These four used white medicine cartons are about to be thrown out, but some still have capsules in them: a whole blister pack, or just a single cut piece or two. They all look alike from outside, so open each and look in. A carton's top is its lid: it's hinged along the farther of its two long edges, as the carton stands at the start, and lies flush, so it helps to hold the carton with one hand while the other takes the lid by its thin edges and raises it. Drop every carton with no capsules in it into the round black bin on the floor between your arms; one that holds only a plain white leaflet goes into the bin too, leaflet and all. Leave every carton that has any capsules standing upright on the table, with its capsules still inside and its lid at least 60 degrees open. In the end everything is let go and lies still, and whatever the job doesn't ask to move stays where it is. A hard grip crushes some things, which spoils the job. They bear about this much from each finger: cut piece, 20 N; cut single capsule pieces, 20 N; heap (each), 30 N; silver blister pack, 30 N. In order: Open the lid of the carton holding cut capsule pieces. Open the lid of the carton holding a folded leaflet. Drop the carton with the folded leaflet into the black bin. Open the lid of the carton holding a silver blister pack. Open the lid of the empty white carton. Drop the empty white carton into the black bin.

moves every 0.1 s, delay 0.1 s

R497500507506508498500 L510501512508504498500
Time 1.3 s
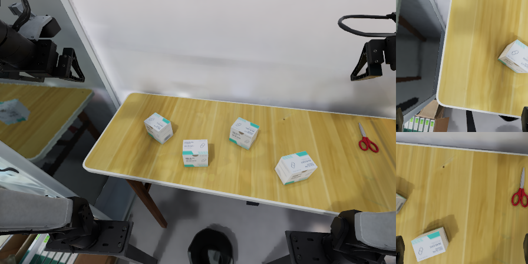C550 R594566340504587549600500492098 L414566348501588548600501495098

R493501514511516496500 L520502523517509497500
R479505517517520495500 L533511526523514494500
R470503519523523495500 L542512526528518493500
R464505518525524496500 L544514524529520492500
R464506518527525496500 L543514524529521492500
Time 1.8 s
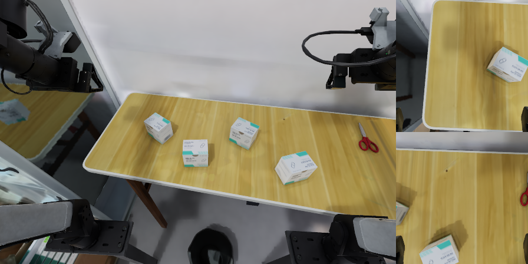C550 R582573342513583554598496483098 L423576352512580558598498483098

R463510519527525497500 L540514524528520492500
R462512519527525498500 L539514522528520493500
R461514518528525499500 L537512520528519493500
R459516518528525499500 L536510519528519493500
R458523517527524499500 L533507519527518493500
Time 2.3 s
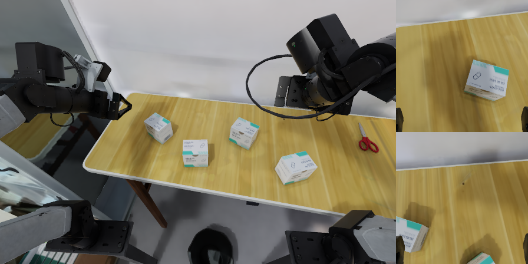C550 R561584344528570566594494467098 L437593355533565569592495461098

R458525515526523499500 L531505518527517493500
R461527514526521499500 L528503517526516494500
R462527512525519498500 L526504515525515494500
R464528513524517498500 L522506514522514495500
R463527515524515498500 L520507513520513495500
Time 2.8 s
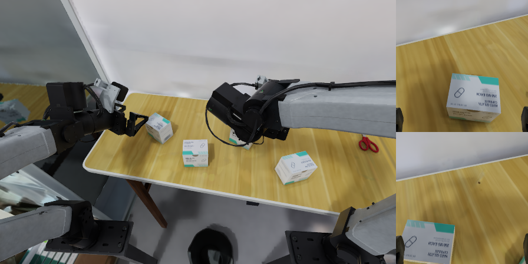C550 R543601348544555571587493451098 L445605358548550572584497446098

R471525516519510499500 L516508512515509497500
R478525515514506499500 L514509510511506498500
R492516511509503498500 L512507507507504499500
R496508510507502497500 L509508504504503499500
R498500507506501498500 L506503503503502499500
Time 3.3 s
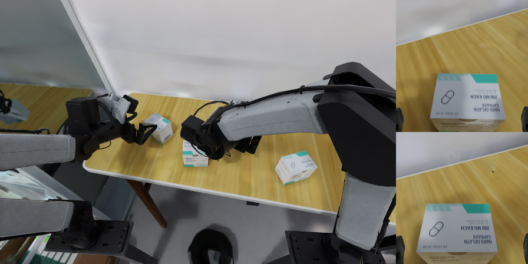C550 R532618352553545572581497442098 L451616361556543571579499438098

R500495505506501497500 L503498502503501499500
R500493504505501498500 L503495501503501499500
R501493504505500497500 L503495501503501499500
R501493504505500497500 L503495501503501499500
R501493504504500497500 L502496500503501499500
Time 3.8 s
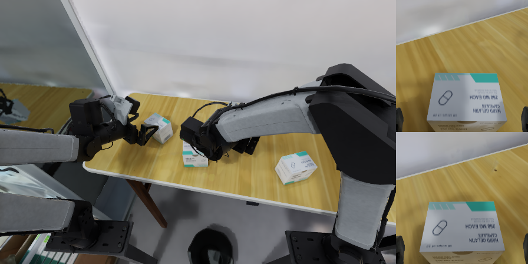C550 R531619353553544573581499441098 L451617361557542571578499438098

R502494502503500497500 L502497500
R501497502502500497500 L501498500
R500498501
hold
hold
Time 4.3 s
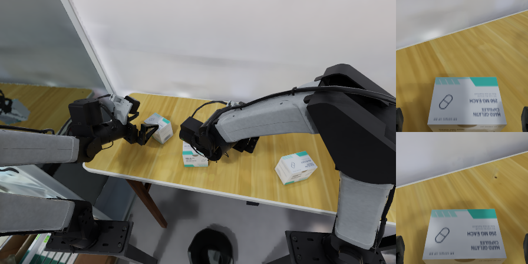C550 R531617354554539574581499441098 L451616361557540571578501437098

hold
hold
hold
R499507500500500503500 L501503501502500500500
R497513501501499505500 L502506503505499500500
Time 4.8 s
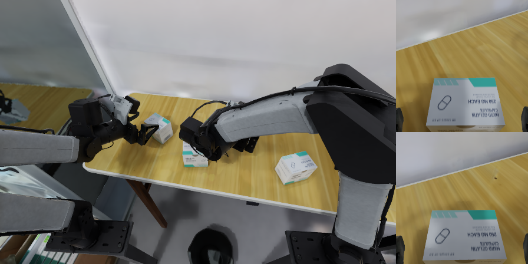C550 R531617354555539574581499441098 L452616361558540571578500437098

R498517502501499505500 L503513503503499500500
R501520501500499503500 L504516503
R503518504498499501500 L503510508501498501500
R504515506 L504506511
R508512506498499500495 L505502512501498501495
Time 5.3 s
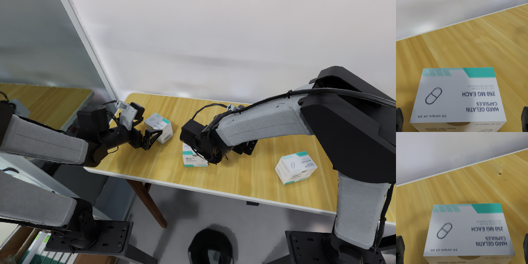C550 R531620355553539575581502442098 L454623361559541570577499436098

R510510505498500500495 L506499514501498501495
R508508503498500500494 L504495513502498501494
R503504502 L501493511503498501500
R501504500 L499495508502498500500
R501504499 L498496507
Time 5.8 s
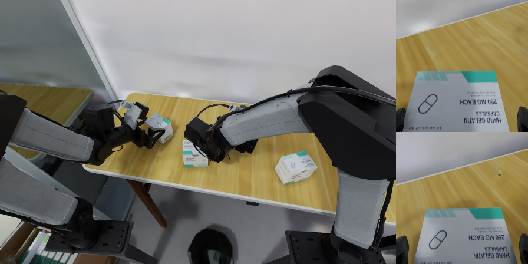C550 R533622356554539575581500442091 L456624363559541569576499436091

R501504499 L498496506
R501504499 L499496506
R502504499 L499496506
R501503499 L499497505
L499499502
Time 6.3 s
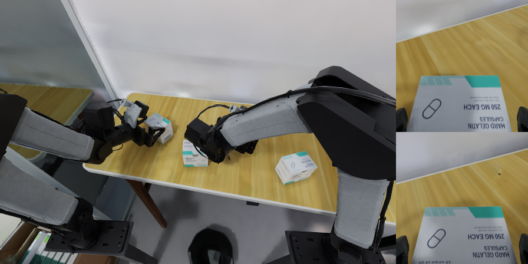C550 R533623356554539575581500442091 L456624364558541570577500436091

hold
hold
hold
hold
R500498500
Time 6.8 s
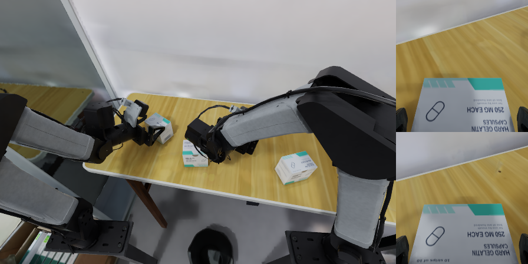C550 R533624356553540575581500442091 L456623365558540571578500437091

R500498500
R500498500
R500498500
R500498500500500501495 L500501499500500501495
R500498500500500501495 L500501499500500501495
R500498500500500501492 L500500499500500501492
R500499500500500500492 L500500499500500500492
R501500500500500500492 L500500499500500500492
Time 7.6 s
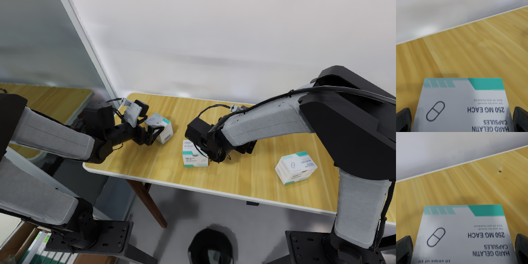C550 R533623356553541575581501442083 L456623365557540571578501437082

R501500500500500500492 L500500499500500500492
R501500500500500500493 L500500499500500500493
R501500500500500500495 L500500499500500500495
R501503498493499502495 L498508495494500504495
R501506495486499505506 L496516491488500507506
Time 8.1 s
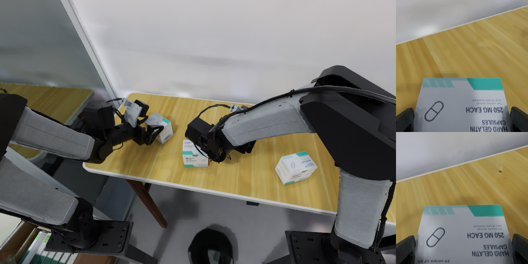C550 R533623356553541575581501442079 L456623365557540571578501437079

R500504494479498509500 L496516489483500510500
R499503493475498512500 L495517488479500513500
R499502493472498513500 L495515487477500515500
R498502493472498514500 L494514487476499516500
R498501492472498514500 L494513486475499517500
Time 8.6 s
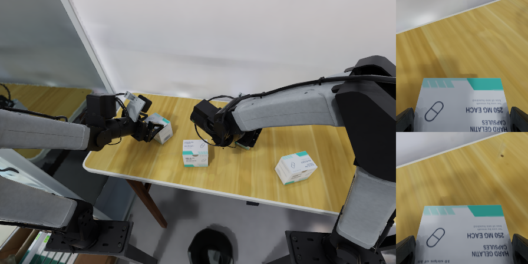C550 R534621357545561565581501442079 L456622365553554565577501437079

R498501492472497515500 L493512485474499518500
R498500491472497515500 L492511484473499519500
R498500491472497515500 L492509484472499520500
R498500490472497515500 L493508486471500521500
R497499491472497515500 L492506486471500522500
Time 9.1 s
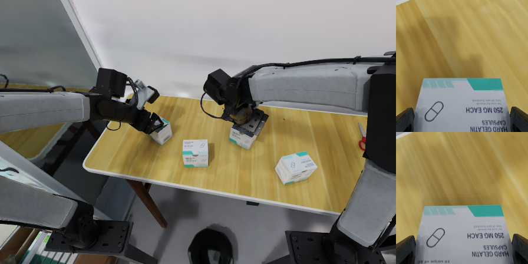C550 R535618358531584544581501441079 L456619365540577550578501437079

R497499493473497515500 L492505485471500522500
R496501494473497515500 L492503485470500523500
R497504494473497515500 L492501485470500523500
R497505493473496515500 L492500486470500523500
R497504494473496515500 L493499486470500522500
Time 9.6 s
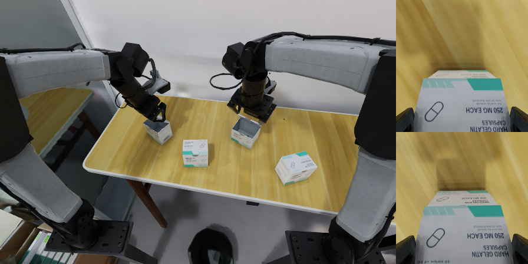C550 R537614359513597519580501440079 L458616367519595525577501436079

R496503495474497515500 L494499487471499522500
R496504497476497514500 L495500489474499520500
R497504498478498513500 L495500489476498518500
R497505498482498511500 L494501489480498515500
R497505498485498509500 L494501490483498512500
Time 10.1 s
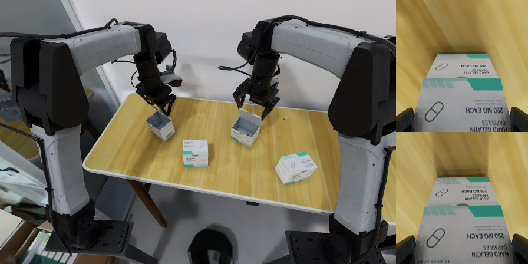C550 R539613362497600498580501440079 L461614372502600504575501434079

R496506498489499506500 L495503490487499509500
R496506501491499504500 L497503493490499507500
R496507500493499503500 L496504492492499505500
R496507499494499502500 L495503491493499504500
R496508496495499502500 L494504489493499504500
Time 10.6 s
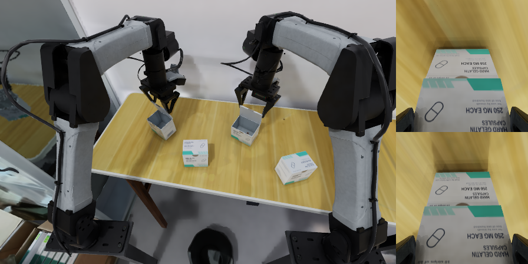C550 R539613365490599489580501439079 L463614374495600496575501434079

R496508496495499501500 L494504489493499504500
R496508497495500501500 L494504490494499504500
R496508497495500501500 L494504490494499504500
R496508497495500501500 L495504491494499504500
R496507496496500501500 L496504492495499503500
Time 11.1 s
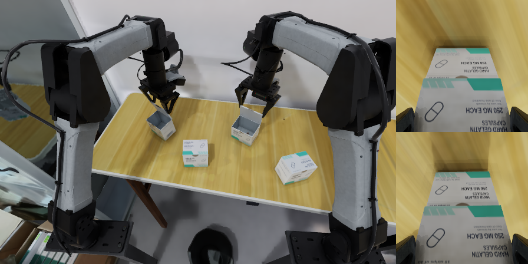C550 R539613365490599488580501440079 L462614373494600495576501435079

R496506496497500501500 L497504494496499502500
R498503496 L497502495
R500501498 L498501497
R501501499
hold
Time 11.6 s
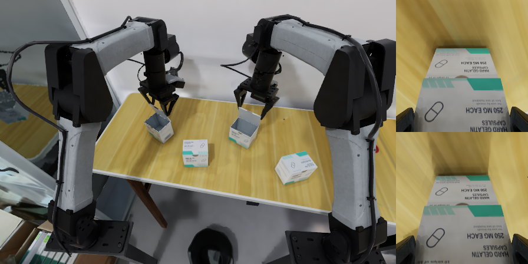C550 R538615364488598485580501439079 L461614372491599491576501435079

R502500499
hold
R501499501
R501498501
R500498501
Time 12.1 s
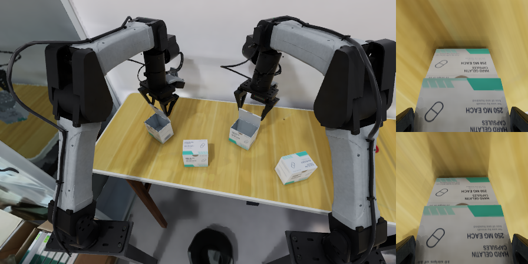C550 R539616364488598484580500439079 L461615372491599490576501435079

R500498501
R500498501
R500498501
R500498501501500500520 L501499501501500500520
R500498501501500500520 L501499501501500500520
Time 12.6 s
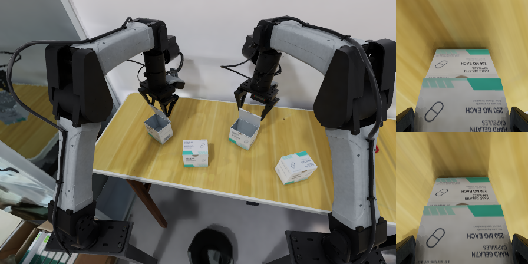C550 R539616364488598484580500439082 L461615371491599490576500435082

R500498501501500500513 L500499501501500500513
R500498501
R498499504507501496500 L502499506507501495500
R496499507514503492500 L505499511513501490500
R495497506523503486500 L505494512521502484500
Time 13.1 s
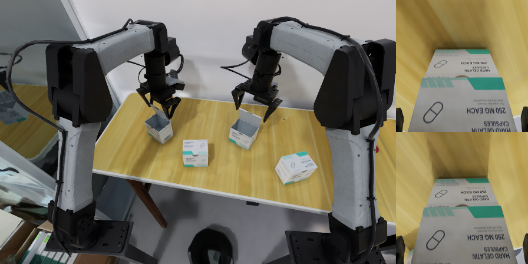C550 R539617363490598485579498439098 L461617370491599489576500435097

R492491508530503483500 L507483516530502478500
R492488509534502482500 L505476517534502475500
R493489512535503482500 L505476519535502474500
R496494512535504481500 L506480520535503474500
R497495512534505481500 L506484519534504474500
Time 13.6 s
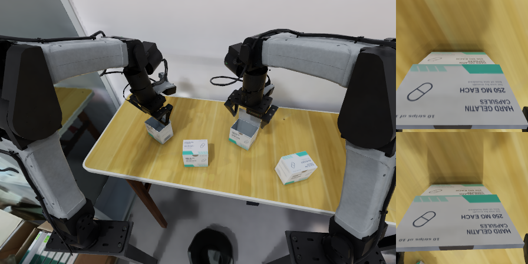C550 R536617358512599511580497440098 L458618365511599512577499436097

R496496510534504481500 L505485517534504475500
R495494509534503482500 L505483516534503476500
R495494507529502485500 L504483514530503480500
R495493507525501488500 L504483513525503483500
R497492508519501493500 L504484514519503488500
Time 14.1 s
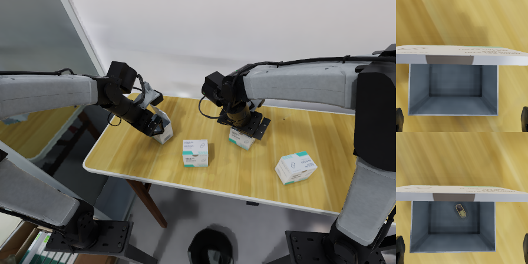C550 R534622354534586538581494442098 L455623361532588536578497437097

R498493506514501496500 L502486510515502492500
R498491506510501498500 L504485511512502495500
R498489507509501500500 L504483511511502496500
R498489507508501500500 L504482514510502497500
R498489507507501500500 L504482513509502497500
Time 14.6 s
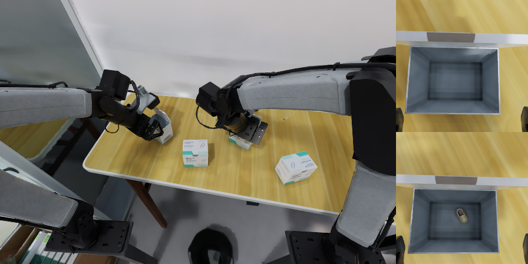C550 R533623354538581545581494442098 L454624360537583541578497437097

R499490506506501500500 L503483511509502497500
R498490506506501500500 L503483511509502497500
R498491505505500500500 L503485510508502498500
R498492504504500501500 L502490507505502499500
R498495503 L501495504
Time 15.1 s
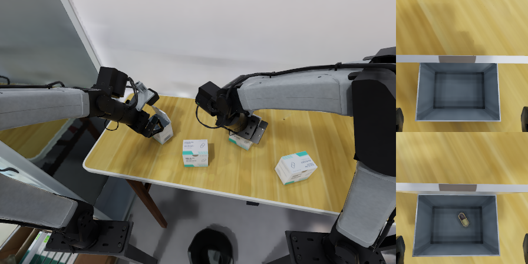C550 R533621355539579548581496441098 L455621362539580546577499436097

R499497502 L501498502
L500498502
L500498502
L500498502
L500498502
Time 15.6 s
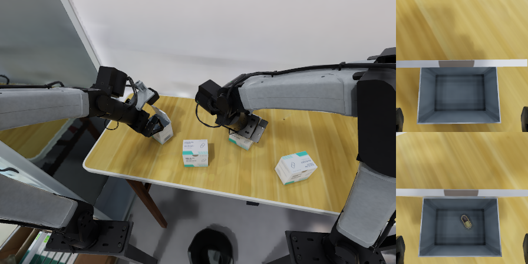C550 R533620355538578549581498441098 L455620363540579546576500435097

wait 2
L500502499
L500503498
L500503498
L500506501501500499500
L501509504502500499500
L501517504
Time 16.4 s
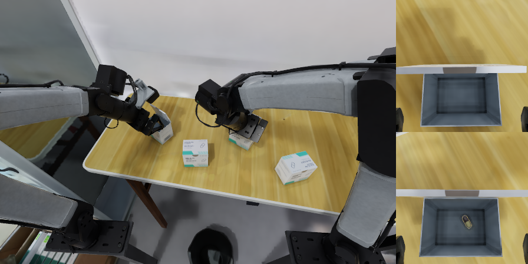C550 R533620355538578549581498441098 L455619364540578548576501435097

L501527502
L500533497
L499532496499500500500
L499523496499500500500
L500516497
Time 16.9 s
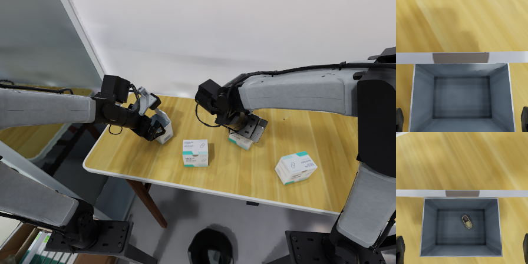C550 R533620355538578549581498441098 L455627364540578547576500435097

L500510497499500500495
L499509496499500500495
L499509495498500501492
L499509495498500500492
L499509495498500500492
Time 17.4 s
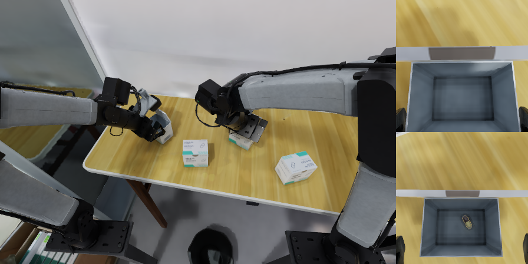C550 R533620355538578549581498441098 L455628364540578548576501435089

L499509495498500500492
L499509495498500501492
L500506497499500500492
L500506497499500501495
L499505497499500501495
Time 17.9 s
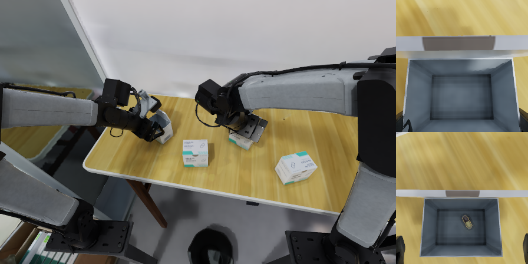C550 R533620355538578549581498441098 L455629364541578548576500435081

L499505497498500501506
L499505497
L499505497
L499505497
L499505497
L499505497
L499505497
L496498487495500502500
L494491477490501503500
L487474459490503503500
L481455444492504502500
L484454430496508500500
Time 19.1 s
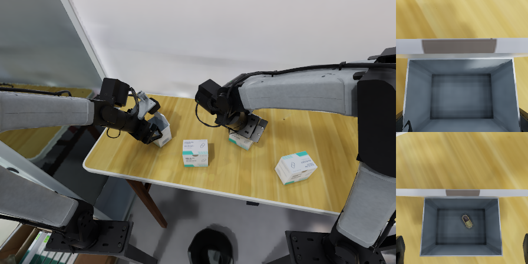C550 R533620355538578549581498441098 L453627358539582542575498434082

L493459424501513497500
L509479421501515497500
L519492424500514498500
L534495434502513498500
L542494444504511497500
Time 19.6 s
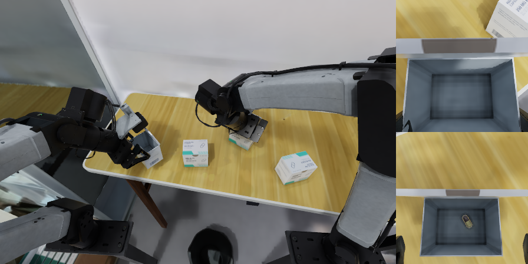C550 R533620355538578549581498441098 L453618330545581536564499423082

L547492455506509495500
L549490464506506493500
L558487467506507490500
L569483468506509488500
L576484465505512488500
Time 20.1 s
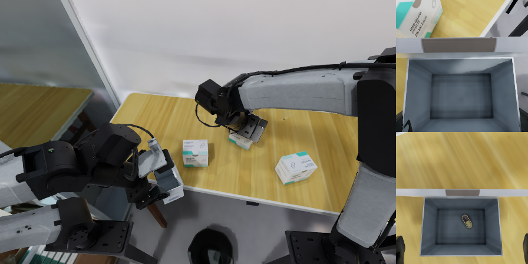C550 R533620355538578549581498441098 L473621305553582523539500408082

L581484463503513488500
L576479470503511487500
L574472476502509485500
L562468485502505484500
L550470490502501486500
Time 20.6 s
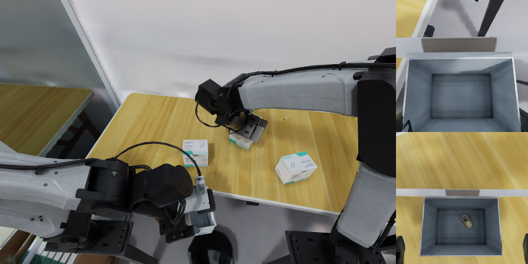C550 R533620355538578549581498441098 L494628288552585508515501401082

L536472495502499488500
L529473496501499489500
L523473500501498489500
L521473502501498490500
L520473502501498490517
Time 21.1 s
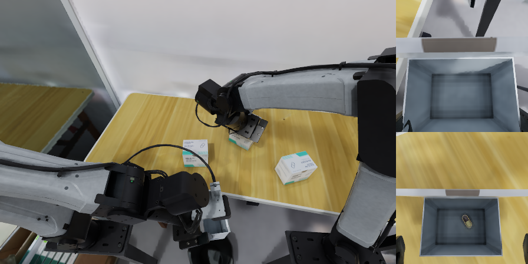C550 R533620355538578549581498441098 L500628285554584508512501401082

L519473502501498490517
L518474502500498490511
L516476501500498491500
L514479501500498492500
L509484501500499494500
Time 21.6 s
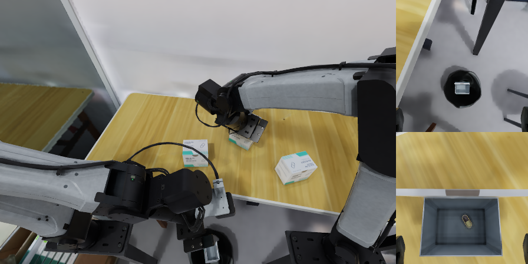C550 R533620355538578549581498441098 L504625285557581508514501401097

L503491501500499496500
L500496500
L500499500
L499502500
L498502500
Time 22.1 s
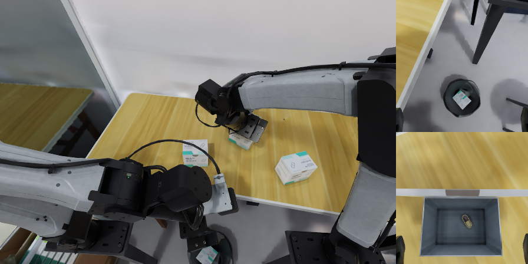C550 R533620355538578549581498441098 L506621286561578509515500401097

L498502500
L499502500
L499502500
L499502500
L499502500
L499502500
L499502500
L499502500
R503493495502492499500 L498500510503491499500
R507485490504484499500 L496498521505482496500
R518476476506477498500 L493496530508474494500
R523465467508472499500 L489494535509469492500
R525465463508470500500 L488490537510467490500
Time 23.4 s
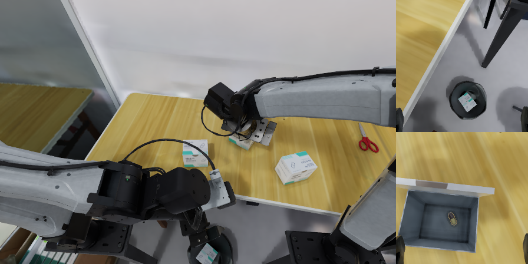C550 R539617349533577554588496452098 L504621290561576522529504404097

R525472461507470499500 L488489537510466489500
R525482461506470498500 L487489537510465489500
R525490461504470497500 L486489536510465490500
R524495462503470498500 L485490536510465490500
R522498463503470498500 L484493536511466491500
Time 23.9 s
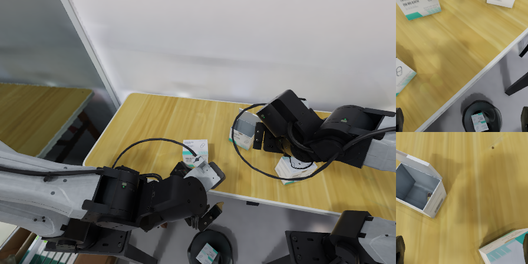C550 R552606332511572569599500484098 L501617302554566552563509423097

R521503464503471498500 L484492535511466491500
R518507464502470498500 L485489534511467491500
R513511470502473499500 L486487534511467490500
R507512474503475499500 L485487534512466491500
R500514481503477499500 L482490534512466492500
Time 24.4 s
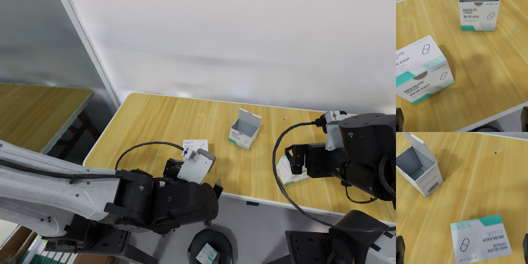C550 R564604319491565575599503510098 L497616312536554576587508452097

R496513485504478500500 L479491535512466493500
R495511491504481501500 L481493534512467493500
R494510495506482501500 L484494533512469494500
R495512499506486501500 L489498530510477497500
R497515502506490501500 L491501527507485500500
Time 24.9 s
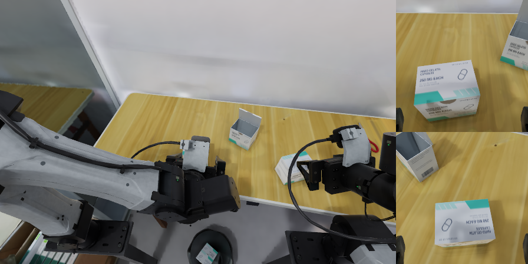C550 R571609314485564575598502518098 L495615324510544589599501489097

R496517504504492501500 L489503520505492502500
R495517505503494501500 L490504514504495504500
R494509506504495501500 L492503508503497504500
R495501507506496500500 L491504505503498506500
R496495508507497500500 L491504504503498507500
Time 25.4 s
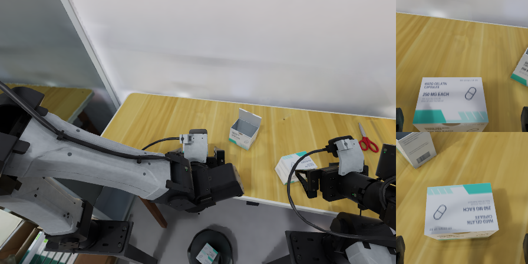C550 R571617313483566573598504520098 L495615329503541591600496498097

R497494508507497500500 L490505504503498508500
R497495508506497500500 L490505504503499508500
R497495508506497500500 L490504504502499508500
R497495507506498500500 L491503503502499507500
R497495505505498500500 L495501502501499504500
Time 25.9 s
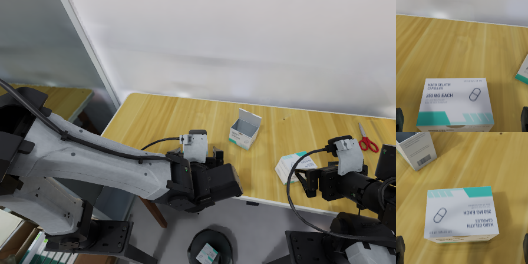C550 R571617314482565574598503521098 L494616330502540591600498498097

R498496503503498500500 L496501500501499503500
R499499502 L498501500
hold
hold
R501502499
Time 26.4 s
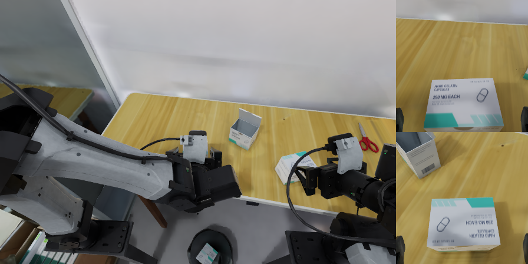C550 R570615316480560577597501524098 L492616330499539592600504499097

R501502499
R501502499 L501499500
L501499500
L501499500
L501499500
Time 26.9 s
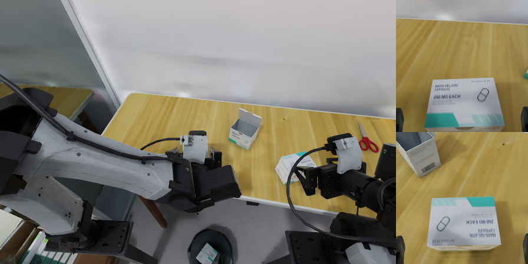C550 R570616316480561577597502524098 L492616330499539592600504499097

L502499500
R501508500 L503505500499500496500
R502515501500500498500 L505512500499499494500
R502519505501501498500 L506517502499499495500
R502515509504502498500 L504521504499500498500
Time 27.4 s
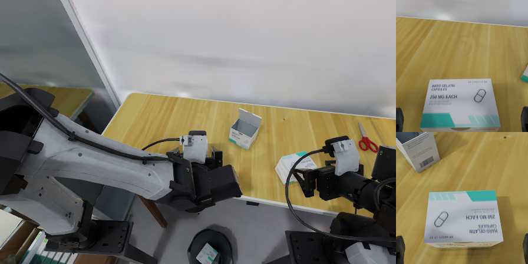C550 R570620315480563575597503524098 L493617330500539592600500500097

R502505515505503498500 L501518507
R502498518506503499500 L499513510499501501500
R500496517504503499495 L498509510499501502495
R499500514501502500495 L497508510498501502495
R499499510501502500494 L498508505498502502494
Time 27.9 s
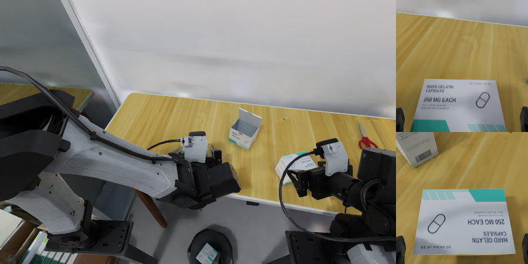C550 R569625318479563575597501526095 L493621334498538593600498503095

R503497508502503500500 L499508502497502502500
R503494506503503500500 L501507499497503502500
R503495505503503500500 L501507499497503502500
R503496504502503500500 L501507499497503502500
R503496504502503500500 L500507499497502502500
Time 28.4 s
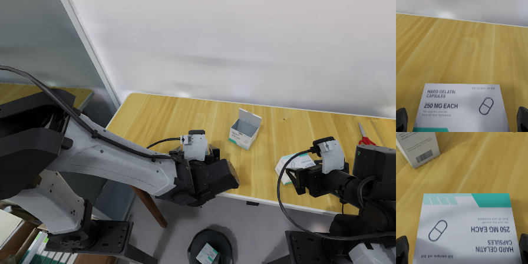C550 R569625320479564574597501526091 L492621335498538593600499502090

R502497503 L500506498498502501500
R501498502 L500504499
L500502499
hold
hold
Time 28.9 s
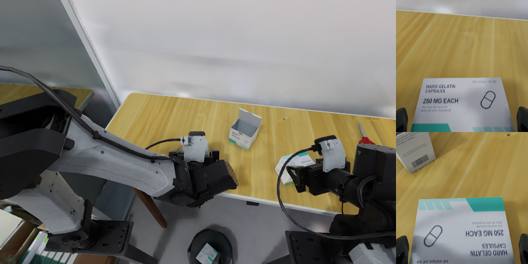C550 R569624320481563576597501524091 L492623335499540592600501501090

hold
R499500500500499500495 L501499500500500500495
R499500500500500500495 L500499500500500500495
R500500500500500500492 L500499500500500500492
R500500500500500500492 L500499500500500500492
R501500500500500500492 L500499500500500500492
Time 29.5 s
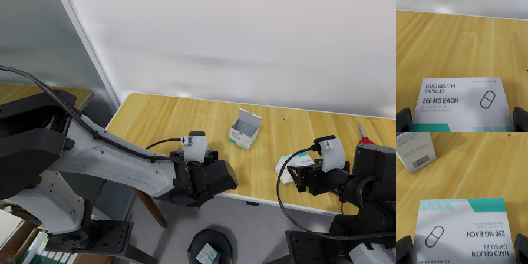C550 R569624321481563576597501524083 L492623335499540592600501500082

R501500500500500500492 L500499500500500500492
R500500500500500500493 L500499500500500500493
R499500500500499500495 L500499500500500500495
R502500498494501498495 L497504497492501503506
R504501497487502496506 L494509493483501506500
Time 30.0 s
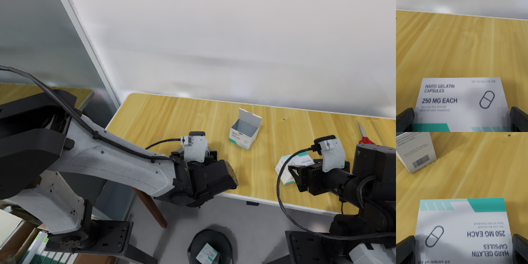C550 R569624321481563576597501524079 L492623335499540592600501500079

R504498495478502494500 L493506492473502506500
R504497492470502492500 L491506489464502505500
R504496491467502491500 L492504488460502504500
R504495489465503491500 L493502487459502504500
R504495488465503491500 L493502487459502504500
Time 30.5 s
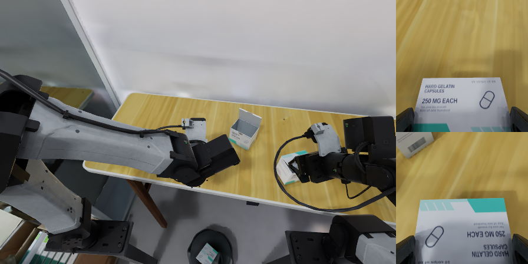C550 R569621322485582555597501525079 L492620336499564577600502500079

R503494486465502491500 L492501486459503503500
R503494486464502490500 L492500486460503503500
R503494483463501490500 L493499487461504503500
R502493484462501490500 L495499489461503503500
R503491483462501490500 L496499489461503503500
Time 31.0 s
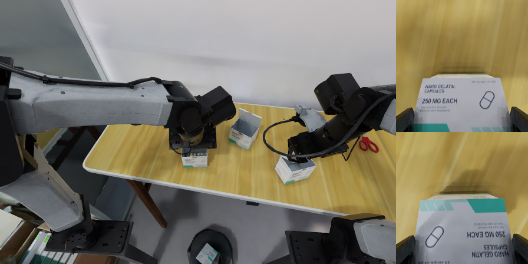C550 R568618325494598519597501524079 L491617338499591541600501501079

R502491484462501490500 L496498491462503502500
R502490484463501490500 L496497491463503502500
R502491486466500490500 L497497494466502501500
R502491486468500491500 L497497495470501501500
R502492486472499492500 L498499495475501501500
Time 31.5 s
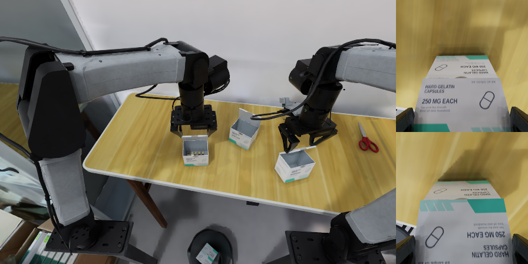C550 R567617330502599484597501523079 L492614342500600503600500501079

R502493486475499493500 L498499495479501501500
R502495485480499494500 L499500496485501500500
R502496486483499495500 L500501499489500500500
R502496484486499495500 L499501497493500500500
R503496483488499496500 L499501495494500501500
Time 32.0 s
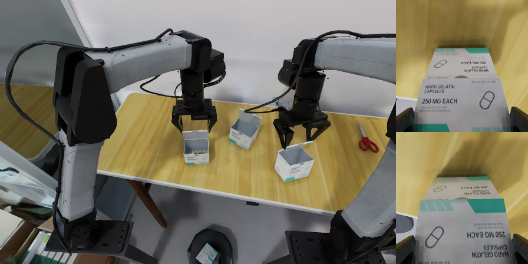C550 R566617333506595469597501523079 L493614345500599486600500501079

R503496482489499496500 L499501494495500501500
R503496482489500497500 L499501494496500501500
R503496482489500497500 L499502495496500501500
R503496482489500497500 L499502495496500501500
R503496483490499497500 L499502495497500501500
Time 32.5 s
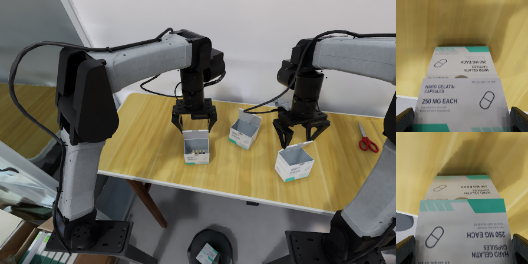C550 R566617332507594467597501523079 L493614345501599485600500501079

R502497486492499497500 L499502496
R502497491494500498500 L499501497
R501498496 L499501498
R501498498
R500498498
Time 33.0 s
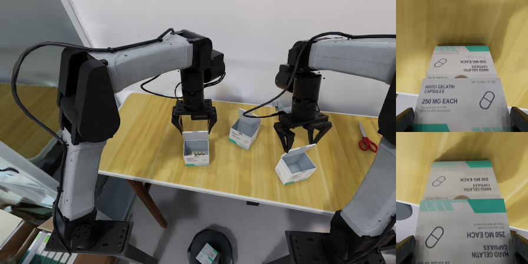C550 R567616329510591460597500523079 L493614344500598483600500501079

R500498498
hold
hold
hold
hold
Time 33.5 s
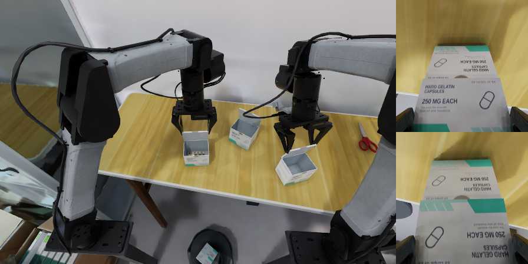C550 R567616328510591459597500523079 L493614344500598483600500501079

R500499501501499501520 L500501500499499501520
R500499501501499501520 L500501500499499501520
R500499501501499501513 L500501500500500500513
L501499502
R500502502509499502500 L504498503508498498500
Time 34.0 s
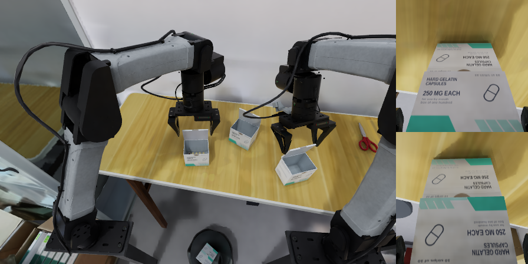C550 R567616328510590458597500523098 L492615343499598481600502501097

R500504503516499504500 L507498504514497498500
R500503503526499507500 L507496503523497497500
R499501507534499509500 L509488505531498496500
R499501509537498510500 L510483505535498495500
R498502511538498510500 L510483508537497494500
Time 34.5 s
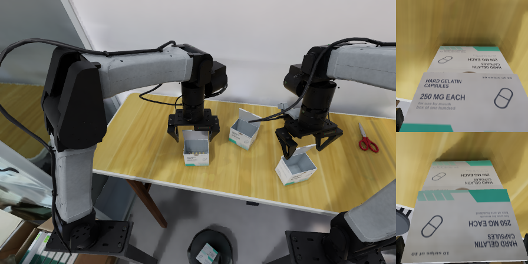C550 R568616324506597478597499524098 L491619340496600494600504502097

R498503512538499510500 L508487509536496495500
R498503513538499510500 L506490510536496496500
R498502513538499510500 L507489511536496495500
R498500514538498511500 L507487510536496494500
R497500514538498510500 L507486509535496494500
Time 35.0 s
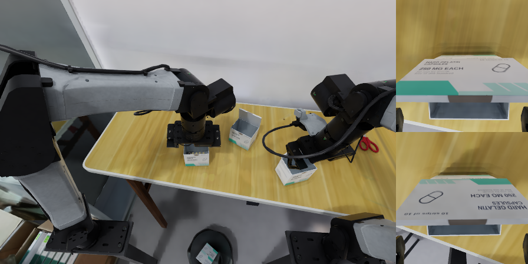C550 R569618319496598518597499524098 L491620336496596528600504501097

R497499513538498510500 L507486508535497494500
R497499512533498508500 L507488506530498494500
R498497512529498507500 L505489505525498494500
R498495514522499505500 L505487505519498494500
R499496514516499503500 L504487505514498495500
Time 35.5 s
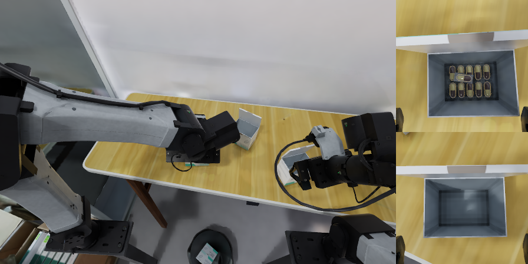C550 R570621315488585550597500524098 L491623332495584553600507499097

R499494515512499502500 L504486506511498494500
R499492516511499502500 L503485506509499495500
R499491516510499501500 L503486506507499495500
R498491515509499501500 L504485506507499495500
R498491515509499501500 L504485506507499495500
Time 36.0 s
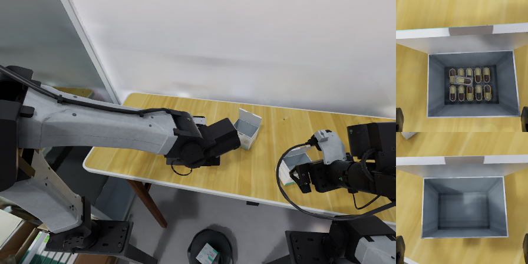C550 R570622315486583554597501524098 L491623332495582558600506500097

R498491515509499501500 L504485506506499495500
R499492514508499501500 L503487505505499495500
R499493512507499501500 L502493503504499497500
R500494509505500500500 L500498501
R499496506503500500500
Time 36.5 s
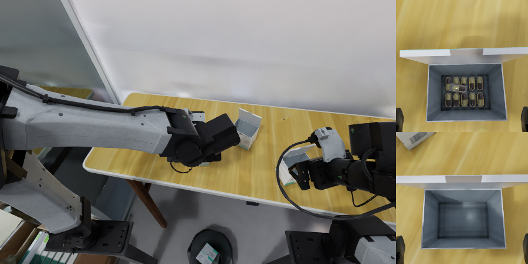C550 R569621318485580559597500524098 L492619334498578562600501501097

R500498503
hold
hold
hold
hold
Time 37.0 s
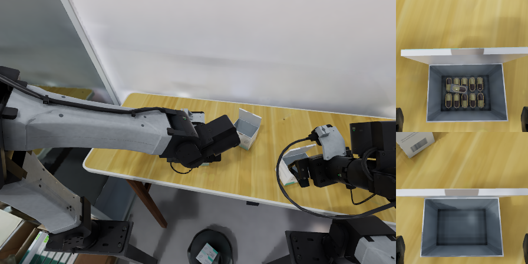C550 R569620319485578561597500524098 L492619334498578563600501501097

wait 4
R500504501501501500500
R500508503502502500500
R500515503503501500500
R499519504503501500500
R500519504503501500500
R500518504
R500511503502501501500
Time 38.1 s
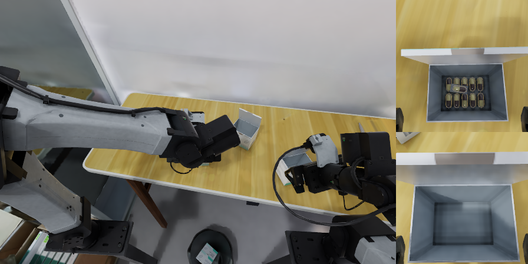C550 R569628318485579559597500524098 L492619333498578563600501501097

R500505503
R500499504502501501495
R500499503502501500495
R500500502501501500492
R500500501501501500492
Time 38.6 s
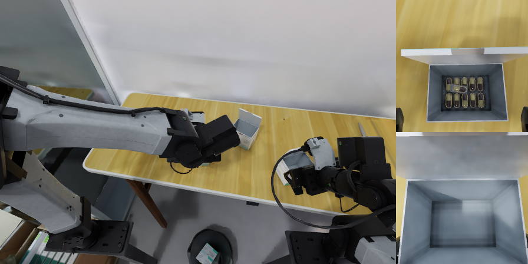C550 R569631318485579560597500524093 L492619333498578563600501501097

R500500501501501500492
R500500501501501501492
R500500501501500500492
R500499501501500500492
R500499501501500500495
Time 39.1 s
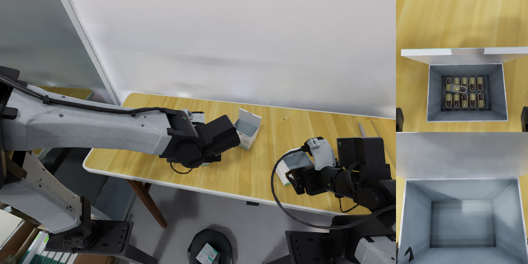C550 R569631318485579560597500524082 L492619333498578563600501501097

R501489496498504500495 L491488494498500503500
R502480491495507499506 L482476489497500507500
R486460491497502499500 L470457487497501506500
R472444494501497500500 L464440487499502502500
R448449492504484502500 L453438491499503499500
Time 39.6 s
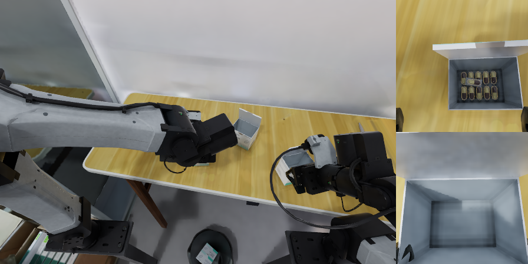C550 R566625317485580559597500525082 L486614331494579561600507501097

R436464487504476502500 L446446493499504500500
R430485479502471501500 L438460498498504501500
R428492476502469502500 L434471499498505502500
R426492476504469504500 L440482500498504503500
R422491475506467507500 L451487500499504502500
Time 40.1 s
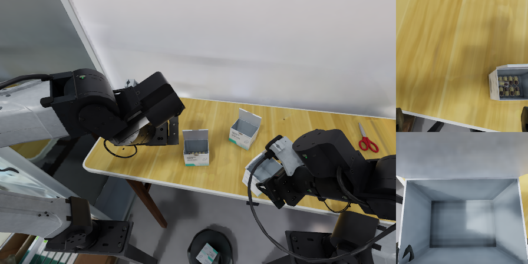C550 R540617308463579548579500561082 L467595330499578562600501501097

R423493471505467507500 L467492501499503501500
R423495467505465507500 L476496502499501501500
R433496468504469506500 L489497501
R441493472503472507500 L496499500
R452488480503481507500 L500499500
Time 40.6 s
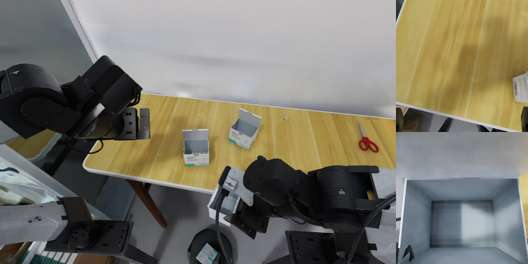C550 R515624293448582526544500590082 L451591331497578562600501503097

R461487485502487506500
R471487490502492505500 L501498501
R479489494501495504500 L501498501
R485489497501497504500 L501498501
R488489499501497504500 L501498501
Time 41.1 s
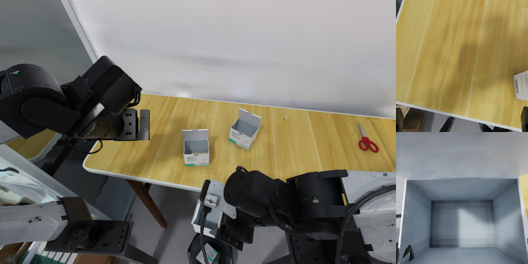C550 R505626287444581517529500596082 L451591330498579561600502501097

R489488500501498504518 L501498501
R489488500501498503518 L501498501
R490489500501498503512 L501499501
R491490500501498502500 L501499501
R494494500 L501499501
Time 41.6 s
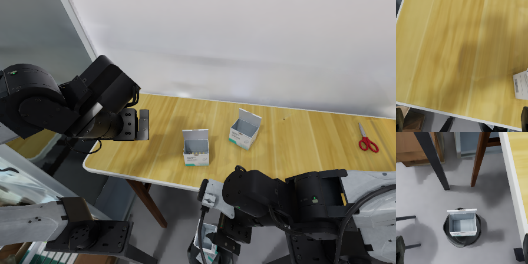C550 R503624287442579517529500596098 L451591330498579561600502500097

R497498499
hold
hold
hold
hold
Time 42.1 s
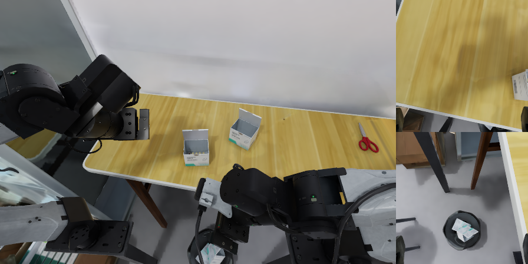C550 R502623287441579517528500596098 L451591330499579562600502500097

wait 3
R518496502499507495500
R534491503499513491500
R551477506499520491500
R562467511500524493500
R570467516500526495500
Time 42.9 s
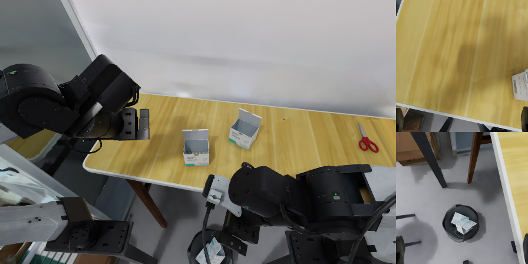C550 R508617287445581521535499594098 L451591331499579562600502500097

R574472519500526495500
R567483519500524495500
R558490519500521496500
R542495516500517497500
R530496514500513499500
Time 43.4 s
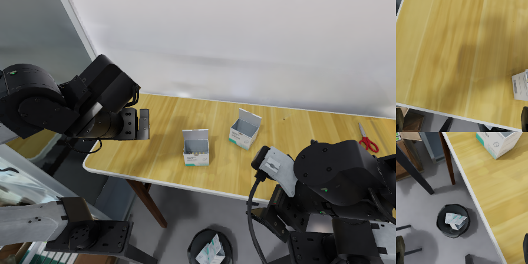C550 R529603292448578535557501582098 L451591331499579562600502500097

R518499509500509499500
R511500506500506499500
R507501503500504499500
R506501503500504500500
R505500503501504500500
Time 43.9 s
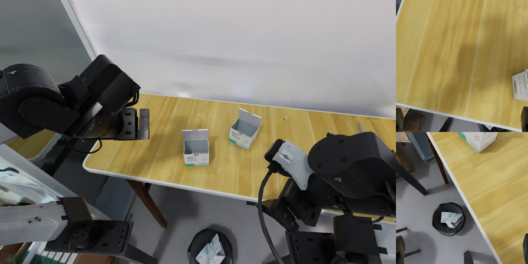C550 R534602294451578538562500578098 L451591331499579562600502500097

R505500503501504500500
R505500503501503500500
R504501503
R502501501
R501502501
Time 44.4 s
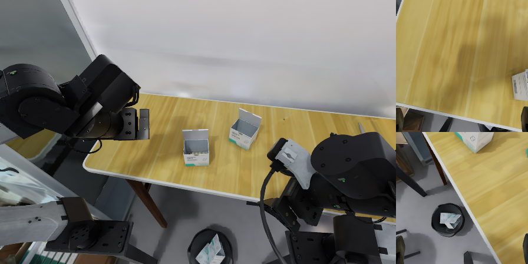C550 R535601295452578540564500577098 L451591331499579562600502500097

R501502501
R500502500
R500502500
R500502500
R500502500
R500502500
R500502499
R500502499
R500502499
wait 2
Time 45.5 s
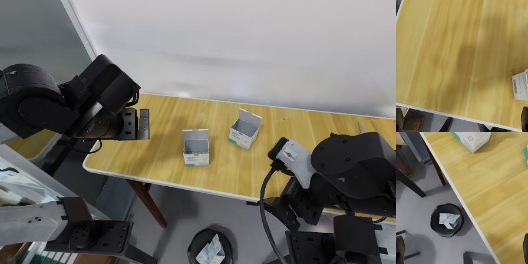C550 R535602295452578541565500576098 L451591331499579562600502500097

hold
hold
hold
hold
hold
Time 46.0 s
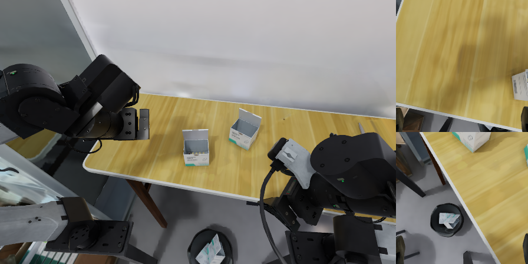C550 R535602295453578541565500576098 L451591331499579562600502500097

hold
hold
hold
hold
hold
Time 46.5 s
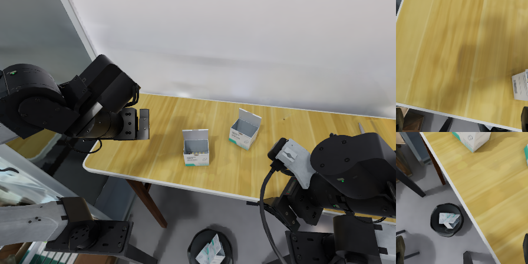C550 R535602295453578541565500576098 L451591331499579562600502500097

done
